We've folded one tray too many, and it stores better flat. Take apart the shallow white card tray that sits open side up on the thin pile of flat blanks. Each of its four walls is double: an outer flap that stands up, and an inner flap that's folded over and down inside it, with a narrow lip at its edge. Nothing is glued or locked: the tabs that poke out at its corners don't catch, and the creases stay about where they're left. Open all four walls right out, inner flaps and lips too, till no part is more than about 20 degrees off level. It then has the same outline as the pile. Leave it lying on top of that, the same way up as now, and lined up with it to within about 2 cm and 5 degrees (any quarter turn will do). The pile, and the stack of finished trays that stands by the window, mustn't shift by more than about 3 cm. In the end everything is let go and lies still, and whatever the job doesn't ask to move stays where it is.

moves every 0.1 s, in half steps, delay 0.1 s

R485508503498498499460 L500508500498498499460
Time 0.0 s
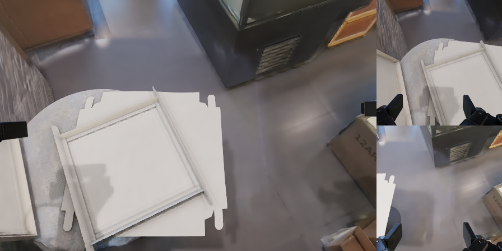C564 R594618316498587549600501504089e587571164 L411618306497588547600499507089e441569159

R472518505496498500460 L503518499497498498460
R449532508494496499460 L504530500494496499460
R442536514494496499460 L505536503494494499460
R450530511494496499466 L503530504496496500467
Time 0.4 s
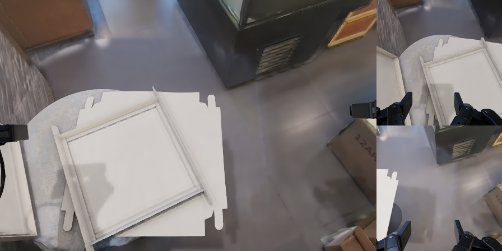C564 R587622317497589546600500506062e588569166 L411623306497590544600498509061e441568160

R453528510494496499476 L501530503496496500477
R449530510494496499485 L502530501494494499486
R439534512494496499494 L503536502492494498500
R440536513494496499500 L503536504494494499500
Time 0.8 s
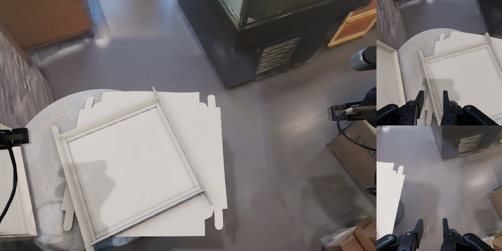C564 R576629319497591542599499510033e590564172 L412629306497592540599498513032e442565162

R443536512492494498500 L503536502494494499500
R441534511492494498500 L504534500494494499500
R440534513494496499500 L503534502494496499500
R440534513494496499500 L503534504494496499500
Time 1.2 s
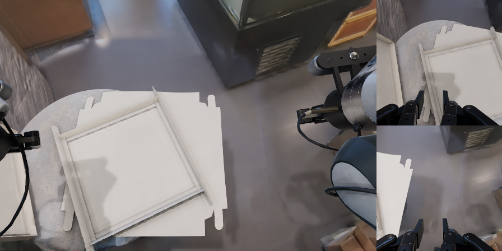C564 R564636321497593536599498514032e590557180 L413637306496594535599498516032e442562166

R441536511494496499500 L503536502494494499500
R442536514491496500500 L503536502494494499500
R440534513491494500500 L503536502492494498500
R440534513492494498500 L503536502492494498500
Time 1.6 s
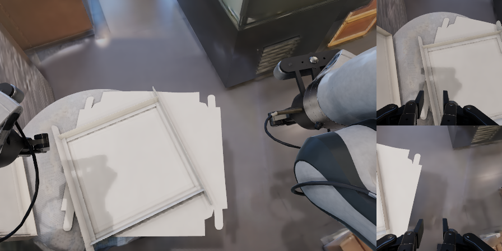C564 R553644323496595531598498518032e589550191 L414644306496595530598498520032e441558171

R440534513494496499500 L503534504494494499500
R440536513494496499500 L503534504494494499500
R440536513494496499500 L503536502494496499500
R440536513492496498500 L503536502494496499500
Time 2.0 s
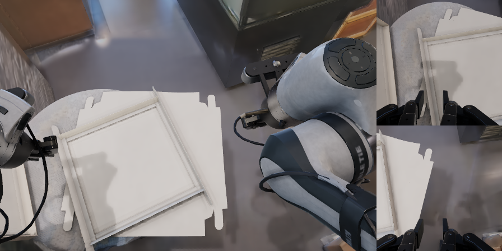C564 R540651325496596526598498522032e585545204 L415651306496597525597498524032e441554177

R440536513492494498500 L503536502494494499500
R440534513492494498500 L503534502494494499500
R442534514494496499500 L503536504494494499500
R441534511494496499500 L503536502494494499500
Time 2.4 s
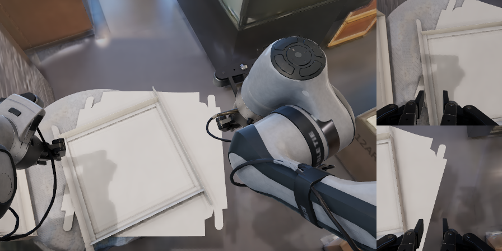C564 R528658327497598521596498526032e580543218 L416659306497598520596498527032e440550184

R443534512494496499500 L503534502494494499500
R442536514492496498500 L503534502494494499500
R441536515492494498500 L503536502492494498500
R441536511492494498500 L503536504492496498500
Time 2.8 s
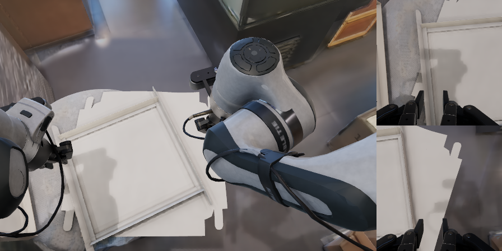C564 R516666329497599516595498530032e575543231 L417666306497599514595498531032e439547192

R443536512492496498500 L503534506494496499500
R441534511492496498500 L504534505494494499500
R441534511492496498500 L504534500494494499500
R443536512493496496500 L503536502494494499500
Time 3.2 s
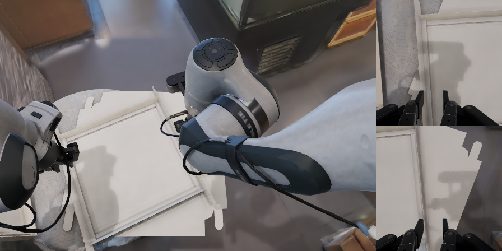C564 R504673330497599510594499534032e569545245 L418673306498600509594499534032e437544201

R442536514493494496500 L503536504494494499500
R440536513492494498500 L504536505494496499500
R450530511494496499500 L503530504495496497500
R463522509495498497500 L501524503497496498500
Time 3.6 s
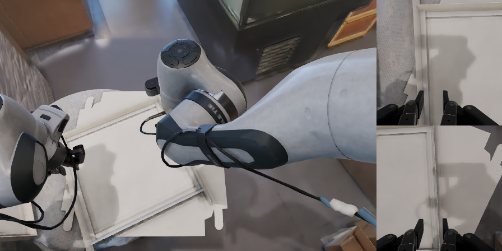C564 R492681333498600505593500538032e564550257 L418681306499600504593500538032e436542210

R468518505497498498500 L502518501496496500500
R474516506497498498500 L503516504
R480514507 L501514503497498501500
R489508503 L497508501
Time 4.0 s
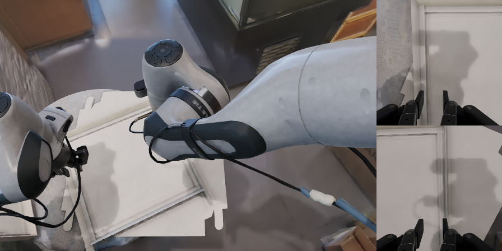C564 R486684334499600502592500539032e560554263 L419684306499600501592500540032e434542216

R489506503498498499500 L497506501
R492508502 L499506502498498499500
R488510505 L500508500
R486510504498500499500 L501510503
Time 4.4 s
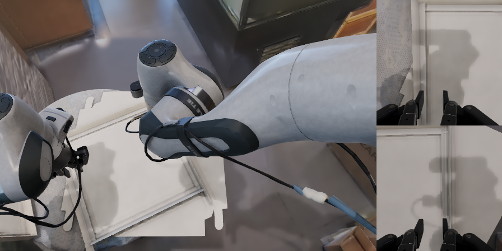C564 R484686334500600501592500540032e559556265 L419686306500600500591500540032e434542218

R486508504 L501508503
R489506503498498499500 L501506503
R496504503 L500504500
hold
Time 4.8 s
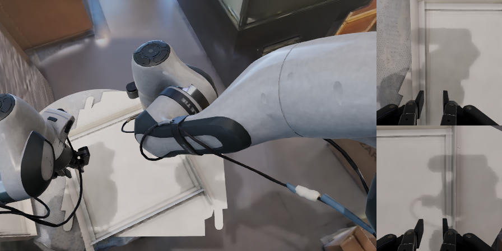C564 R481687334500600500591500541032e558557267 L419687306500600500591500541032e433542220

hold
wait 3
R502530501 L500530500
R502560501 L500560500
R501568503 L499568502
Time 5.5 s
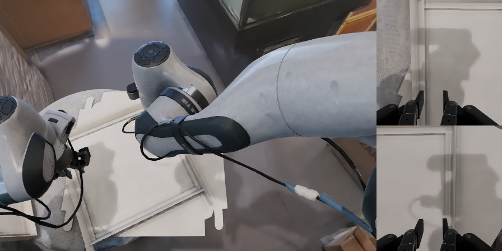C564 R482690334500600500591500541032e557558268 L419690306500600500591500541032e433542223

R499564502 L497564505
R499558502 L498558503
R497546501 L499546502
R500534504 L495534502
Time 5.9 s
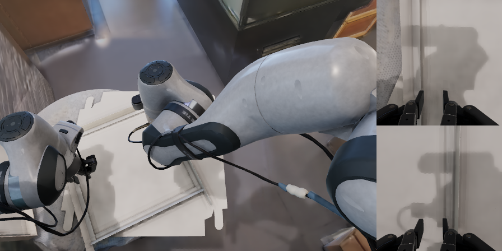C564 R482704334500600499591500541032e554564274 L419704306500600500591500541032e428544238

R506518506 L488518500
R520514509 L478516490
R530512512 L468512487
R534502517 L462502486
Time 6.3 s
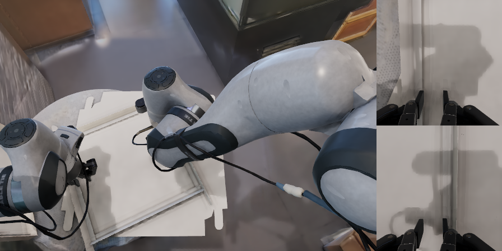C564 R485708336500600500591500541032e553566276 L417708305500600500591500541032e425546244

R532498513 L465500485
R518498505 L483500490
R516502504 L484502491
R516504504 L483502493
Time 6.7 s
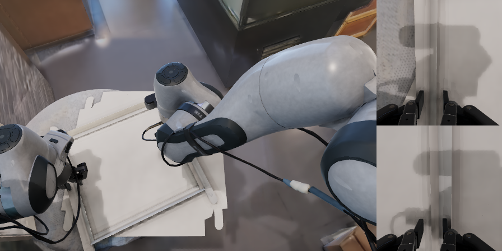C564 R490708338500600500591500541032e556566277 L411709302500600500591500541032e424546243

R517504507 L482504492
R510506503 L489508496
R503510499 L497512498
R501512498 L496512500
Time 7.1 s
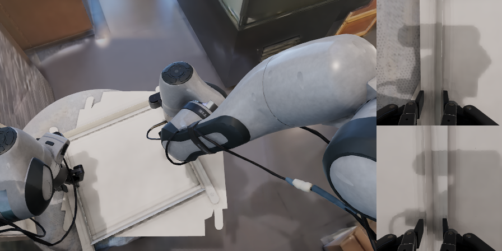C564 R493709339500600500591500541032e556566278 L409710301500600500591500541032e423546244

R499514502 L496512500
R497514501 L499514502
R497512501 L499514502
R499506502 L499508502
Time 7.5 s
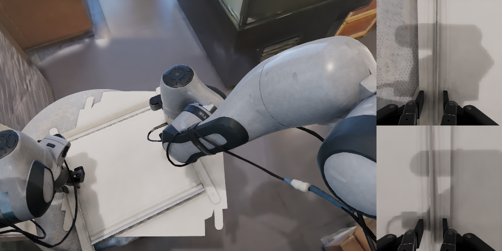C564 R493712339500600500591500541032e556567279 L408712301500600500591500541032e421548247

hold
hold
hold
hold
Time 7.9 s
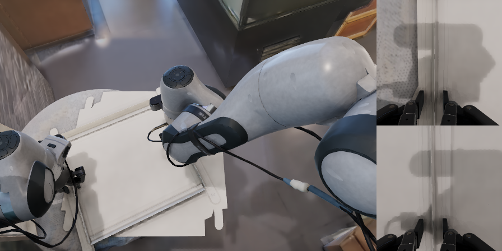C564 R493713340500600500591500541032e555567279 L408713301500600500591500541032e421548248

hold
R501504498 L500502500
R501508498 L500508500
R500512500 L500512500
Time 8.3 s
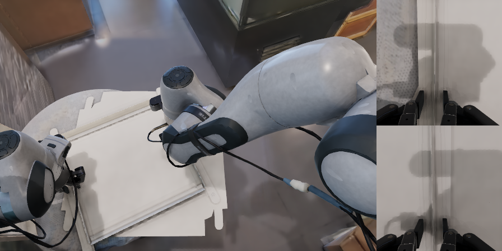C564 R493713339500600500591500541032e555567279 L408713301500600500591500541032e421548248

R499512502 L499514502
R500500500 L500500500
hold
L500498500
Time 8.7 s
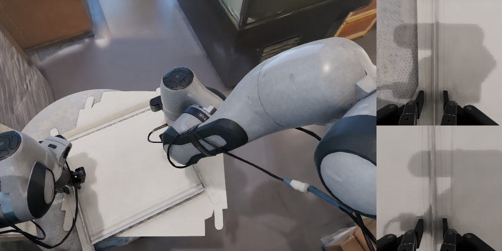C564 R493713339500600500591500541032e555567279 L408713301500600500591500541033e421548248

hold
R500498500 L500496500
R498496499 L499494502
R498496499498500499467 L499496502498500499467
R498496499498500499467 L500498500498500499467
R503494499498502499470 L500496504500502500471
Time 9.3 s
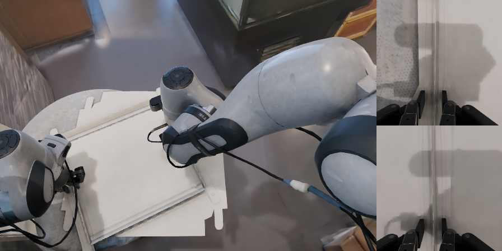C564 R493713339500600500591500541025e555567279 L408712301500600500591500541024e421548247

R505490498500504500480 L502492508500504500480
R516488493500508500489 L503490515500506500490
R520488488500510500500 L504490521500510500500
R527488488500512500500 L505492528500514500500
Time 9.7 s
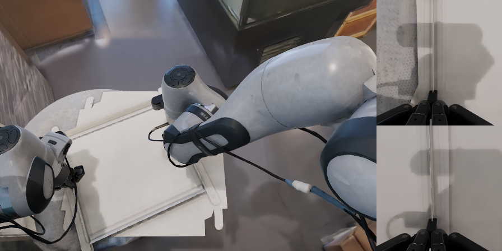C564 R495711338500600500593500537003e556565277 L409711303500600500593500538002e422547247

R530490487500514500500 L507492533500516500500
R534490484500518500497 L506492538498518499498
R535490483500518500497 L508494539498518499498
R535490483500520500497 L511494543498518499498
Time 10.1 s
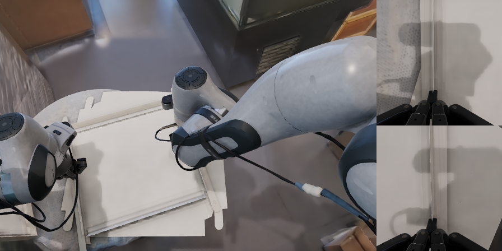C564 R501709335500600499596500526003e559562274 L410709310499600500596501527002e422548248

R535490483502520501497 L512494544500520500498
R534492480502520501497 L511496545500520500498
R532492479500518500497 L511498543498520499498
R530492483500516500497 L510498540498518499498
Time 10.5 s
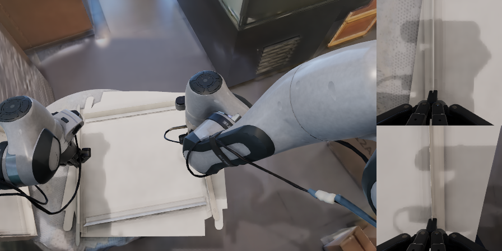C564 R508708331500600500599500512003e561558270 L412707319499600500599501513002e422549250

R528492483500516500497 L508496539500516500498
R525494484500514500497 L508496532500514500498
R522494485500512500497 L505498528499512497498
R518494492500508500497 L500500521499508497498
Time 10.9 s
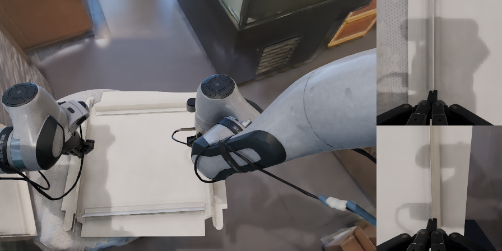C564 R514706328500600499600500501003e563555266 L414706326499600500600501502002e422550253

R516496495502506501497 L498500512
R508498498500502500530 L498500503500502500531
R503498499500502500530 L501500503500502500531
R499498502500500500529 L502502501500502500528
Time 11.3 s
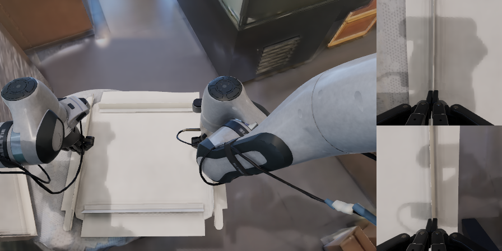C564 R517706327500600500600500498009e564554265 L414706328500600500600500499009e421551254

R497498501500500500519 L502502501500500500518
R500500500500500500510 L501502503500500500509
R500500500
R500500500
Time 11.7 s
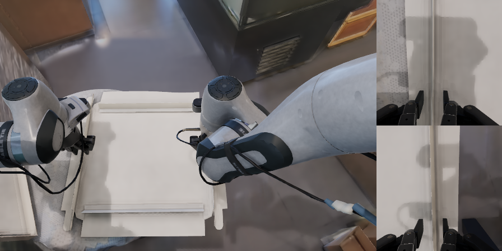C564 R517706327500600500600500498033e564554265 L414706328500600500600500499033e421551254

hold
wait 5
R512508500 L487508499
R525518500 L473518499
R537520500 L462520499
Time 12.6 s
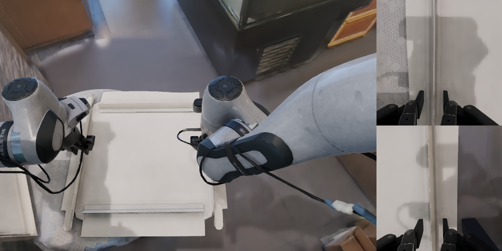C564 R518706327500600499600500498033e565554265 L412707328500600500600500499032e421551255

R537518503 L462514502
R531514501 L469510503
R526516498 L474514502
R514518499 L484520500
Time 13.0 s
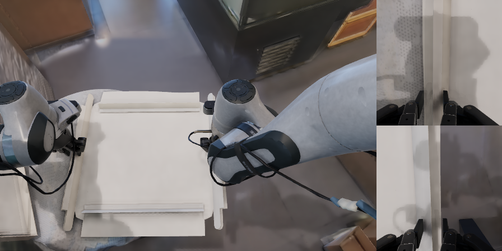C564 R525710327500600499600500498033e566554266 L405710328500600500600500499032e418553258

R509520500 L491518500
R503518504 L497514501
R501518503 L497514501
R498512503 L500510500
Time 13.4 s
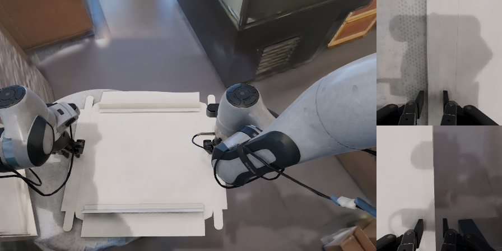C564 R527713327500600499600500498033e566555268 L404713328500600500600500499033e416555260

R497506501 L500506500
R497482501500484500500 L500482500500516500500
R497458501500466500500 L502458501500532500500
R490450494500462500500 L511448504500538500500
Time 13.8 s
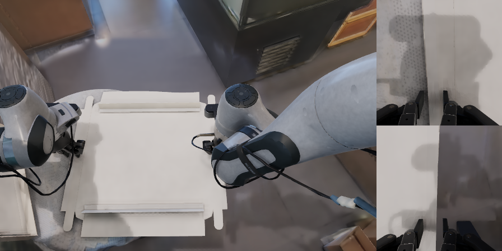C564 R526711327500600500600500507033e566555268 L404712329500600500600500490033e416555260

R484460487500462500500 L520456504498538499500
R464478475499462502500 L541476513499538497500
R455478475497462501500 L546478524499538497500
R446476470498464499500 L555474528500536500500
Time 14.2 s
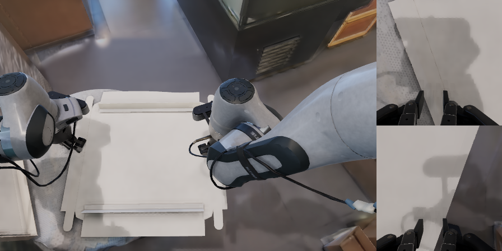C564 R521704324500600500594500535033e568551262 L409704332500600500593500462033e419551255

R440478469500466500500 L560476529500534500500
R460488478500478500500 L542486519500522500500
R462488479500480500500 L539488520498520499500
R453488478500474500500 L545486525498526499500
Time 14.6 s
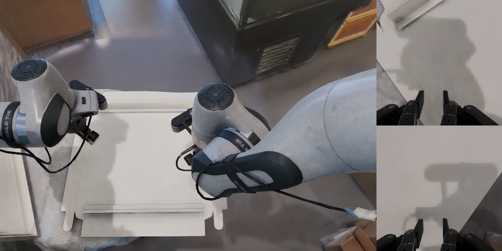C564 R510700318500600500584500554033e566550258 L419700337500600500582500443033e422551255

R443486471500476500500 L557486529500524500500
R448488471498478499500 L556488527499522502500
R447488475500474500500 L552490526499526502500
R442490472500474500500 L557488529498526499500
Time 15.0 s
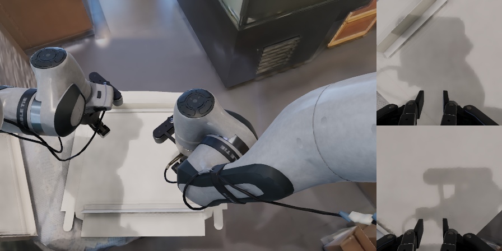C564 R499697313500600499573501569033e564550257 L430698343500600501571501429033e423552256

R441490470501476498500 L557488529498524499500
R444490473500474500500 L555488528498526499500
R444490473500476500500 L555490528500524500500
R445492472498474499500 L557488529500526500500
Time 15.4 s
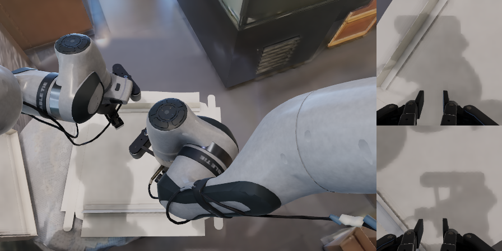C564 R487695306500600500559500581033e561551256 L442695349500600500556500417033e425553260

R442492472498470499500 L556488531499530502500
R449492476500476500500 L550490526497524501500
R456492480500476500500 L544490524498524499500
R462492481500474500500 L537492520500526500500
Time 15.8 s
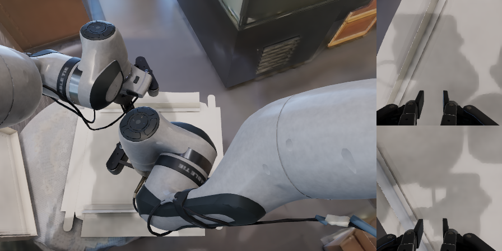C564 R476693300500600500542500591033e558552257 L454693355500600500539500408033e427556263

R458492481500478500500 L538490519500522500500
R477496492500488500500 L525494509499512502500
R483498493500486500500 L516494509498514499500
R483498493500482500500 L513494510498518499500
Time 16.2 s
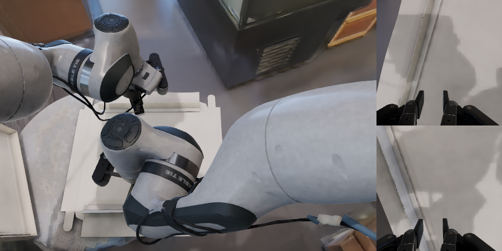C564 R470691297500600500529500596033e556553257 L460692358500600500526500403033e428557266

R478494490500484500500 L519492511498516499500
R483496493500488500500 L517494507500514500500
R487498495500488500500 L513496505500512500500
R492500498500492500500 L508498502500506500500
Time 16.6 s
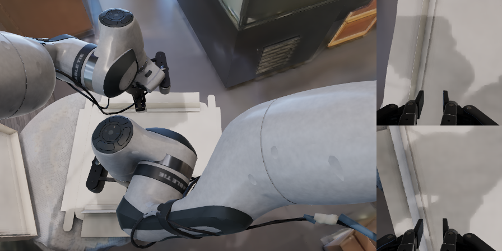C564 R467690295500600500518500598033e555553258 L463690360500600500515500401033e428558267

R489494496498482499500 L511494504500518500500
R487490495500468500500 L513488505499534502500
R489492496500478500500 L511490504498522499500
L502496501
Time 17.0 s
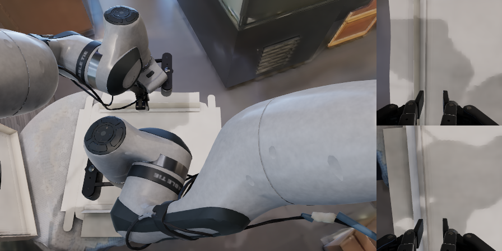C564 R464688294500600500503500600033e555554258 L465689361500600501500501400033e428558267

R503502504
L504500497
L504498497
hold
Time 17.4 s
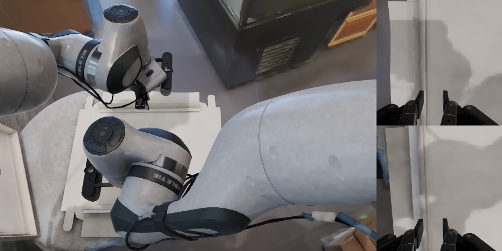C564 R464688294500600500502500600033e555554258 L465689361500600500499500400033e428559268

hold
hold
R499530502 L500528500
R499560502 L501558503
R498568503 L501568507
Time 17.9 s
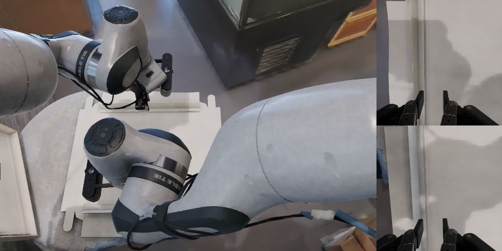C564 R464692294500600500502500600033e554555260 L465692361501600500499500400033e428559269

R497564505 L502568508
R498558503 L499560506
R498546499 L501546503
R498534499 L502536508
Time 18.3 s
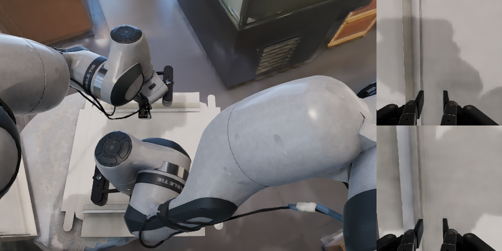C564 R464705294500600499502501600033e549561266 L465705361501600499499499400033e427565275

R501516498 L499520513
R501514478 L500516525
R499510465 L502514538
R499502465 L498504545
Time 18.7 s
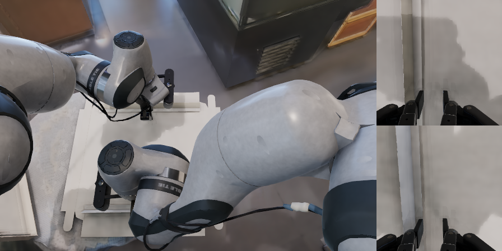C564 R464710291500600499502501600033e547563268 L466709364501600500499500400033e428569279

R501498469 L500502537
R504500481 L503504520
R503502486 L502508517
R502502488 L499508518
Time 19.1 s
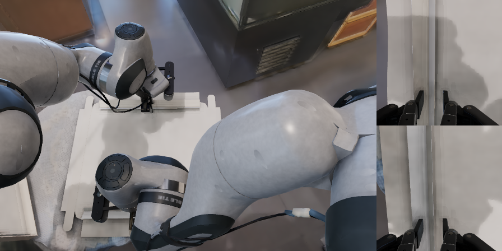C564 R464710286500600499502501600033e546562266 L466710370501600500499500400033e428573282

R502502485 L499508518
R500506491 L499510511
R503510499 L500514504
R502512501 L500514504
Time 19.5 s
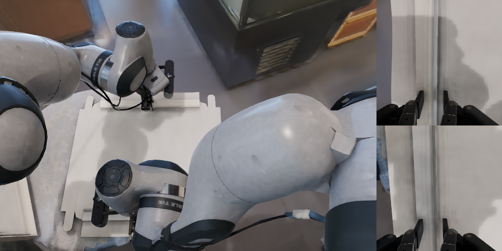C564 R464711283500600500502500600033e545562265 L465711372501600500499500400033e428575284

R501514498 L502516505
R500512500 L500516504
R499510502 L500512504
R499506502 L501506503
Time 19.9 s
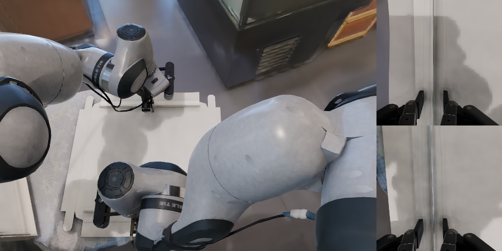C564 R464713283500600500502500600033e544563266 L466713372501600500499500400033e428576285

R499504502 L501506503
R501504503 L499506502
R501504503 L499506502
R499504502 L499506502
R499504502 L499504502
R501504503 L499504502
R501504503 L499506502
R501504503 L500504500
R501504503 L500504500
R499500502 L500500500
R501494503 L500494500
R501494503500500500467 L500494500499500502467
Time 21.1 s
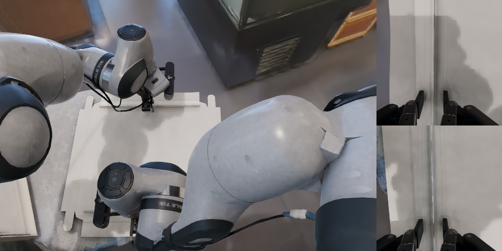C564 R464713283500600500502500600033e544563266 L465713373501600500499500400033e428576285

R502496501500500500467 L500494500499500502467
R502488497499500497469 L501484503500500500471
R502478497499500497479 L501478503502500501481
R501472494500500500489 L500472504500500500491
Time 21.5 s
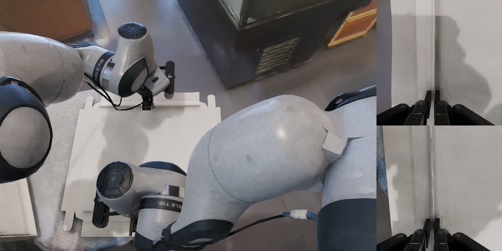C564 R464712283500600500502500600007e544563265 L466712373500600500499500400006e429576285

R503476486 L501472510
R504482484 L502478513
R502482485 L502480517
R502484480 L501484519
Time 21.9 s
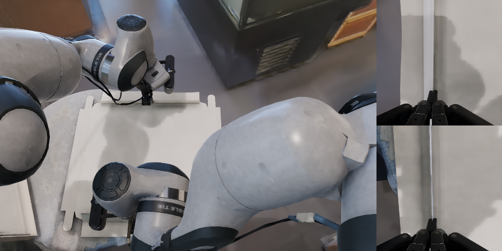C564 R463707281500600500502500600002e546560263 L466708375500600500499500400002e429575284

R503486479 L502488522
R503492486501500498530 L502496513500500500531
R502496497501500498530 L503498504500502500531
R503500502501500498529 L504498497500502500528
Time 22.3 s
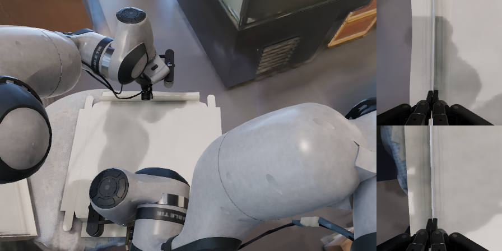C564 R463705277500600500502500600009e547559261 L466706378500600500499500400009e429576284

R503500504500500500520 L500496500500500500518
R502500501500500500511 L500496500500500500509
hold
hold
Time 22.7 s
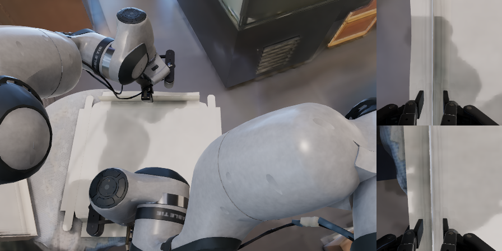C564 R463705278500600500502500600033e547559261 L466706378500600500498500400033e429576284

hold
hold
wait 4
R501510487 L499512513
R499522472 L501524528
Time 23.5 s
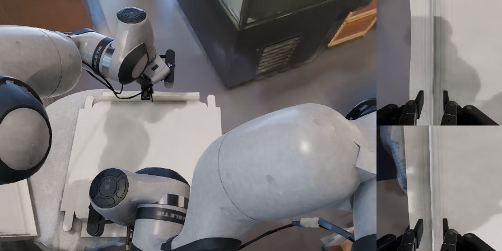C564 R464706277500600500502500600033e547559260 L466706378500600500498500400033e429576285

R498524462 L500526541
R497518464 L502518542
R498512474 L500510537
R498516474 L500514530
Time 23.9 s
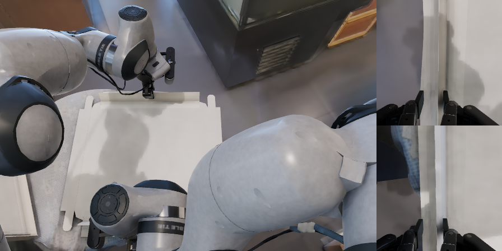C564 R464709270500600500502500600033e544560260 L466709385500600500498500400033e430582289

R499520486 L498522520
R499522493 L498522512
R497518501 L499516506
R497516501 L500516504
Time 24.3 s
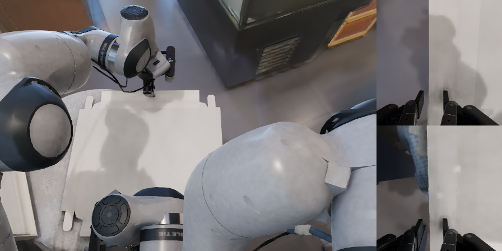C564 R464713268500600500502500600033e542561259 L466713388500600499498499400033e430586291

R497510501 L500512504
R497506501 L500508504
R497480501 L499480502
R499452502 L499452502
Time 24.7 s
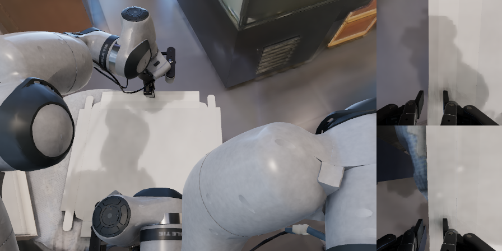C564 R464713268500600500502500600033e543560259 L466714388500600500498500400033e430586291

R502416508498500499520 L499416493500500500521
R507402513499500497520 L498402483500500500521
R504400518498500499536 L498402476500500500535
R503400520498500499526 L497404473500500500526
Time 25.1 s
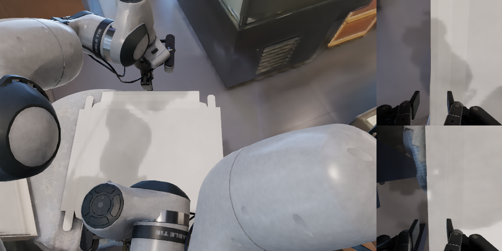C564 R463697270500600500502500600049e551553253 L466697387500600500498500400050e430577285

R502400522498500499535 L499404472498500499535
R502402522499500497526 L498406474498500499526
R502416517498500499517 L498418478500500500516
R503426515498500499508 L498428483500500500507
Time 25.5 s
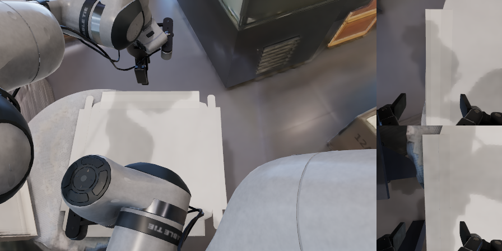C564 R463676275500600500502500600085e559547243 L466677382500600500498500400085e430566276

R503460506 L499464490
R502488501 L499492497
R501508498 L501510503
R499504502 L500506504
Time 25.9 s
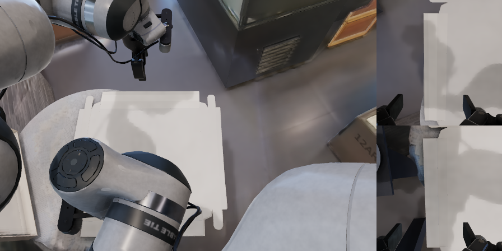C564 R464669276500600499502501600089e562545238 L466670380500600500498500400089e430562272

L499496502
L497496501
hold
hold
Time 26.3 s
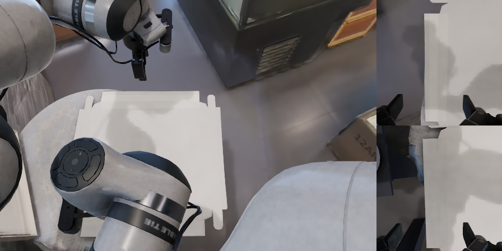C564 R464669276500600499502501600089e562545238 L466670380500600500498500400089e430563273

hold
hold
hold
hold
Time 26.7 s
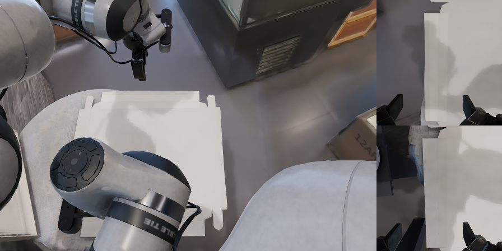C564 R464669276500600499502501600089e562546238 L466670380500600500498500400089e430563273

hold
hold
hold
hold
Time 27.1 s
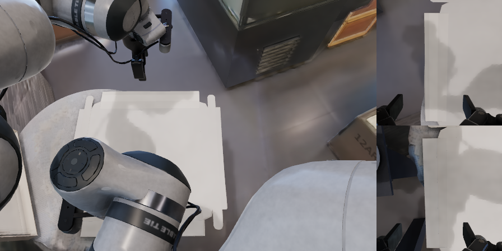C564 R464669276500600499502501600089e562546238 L466670380500600500498500400089e430563273

hold
hold
hold
hold
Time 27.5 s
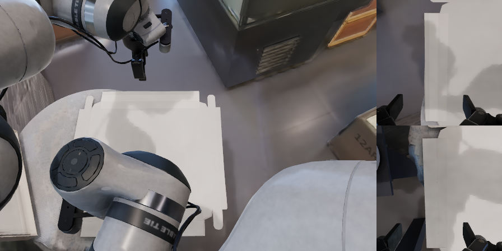C564 R464669276500600499502501600089e562546238 L466670380500600500498500400089e430563273

done
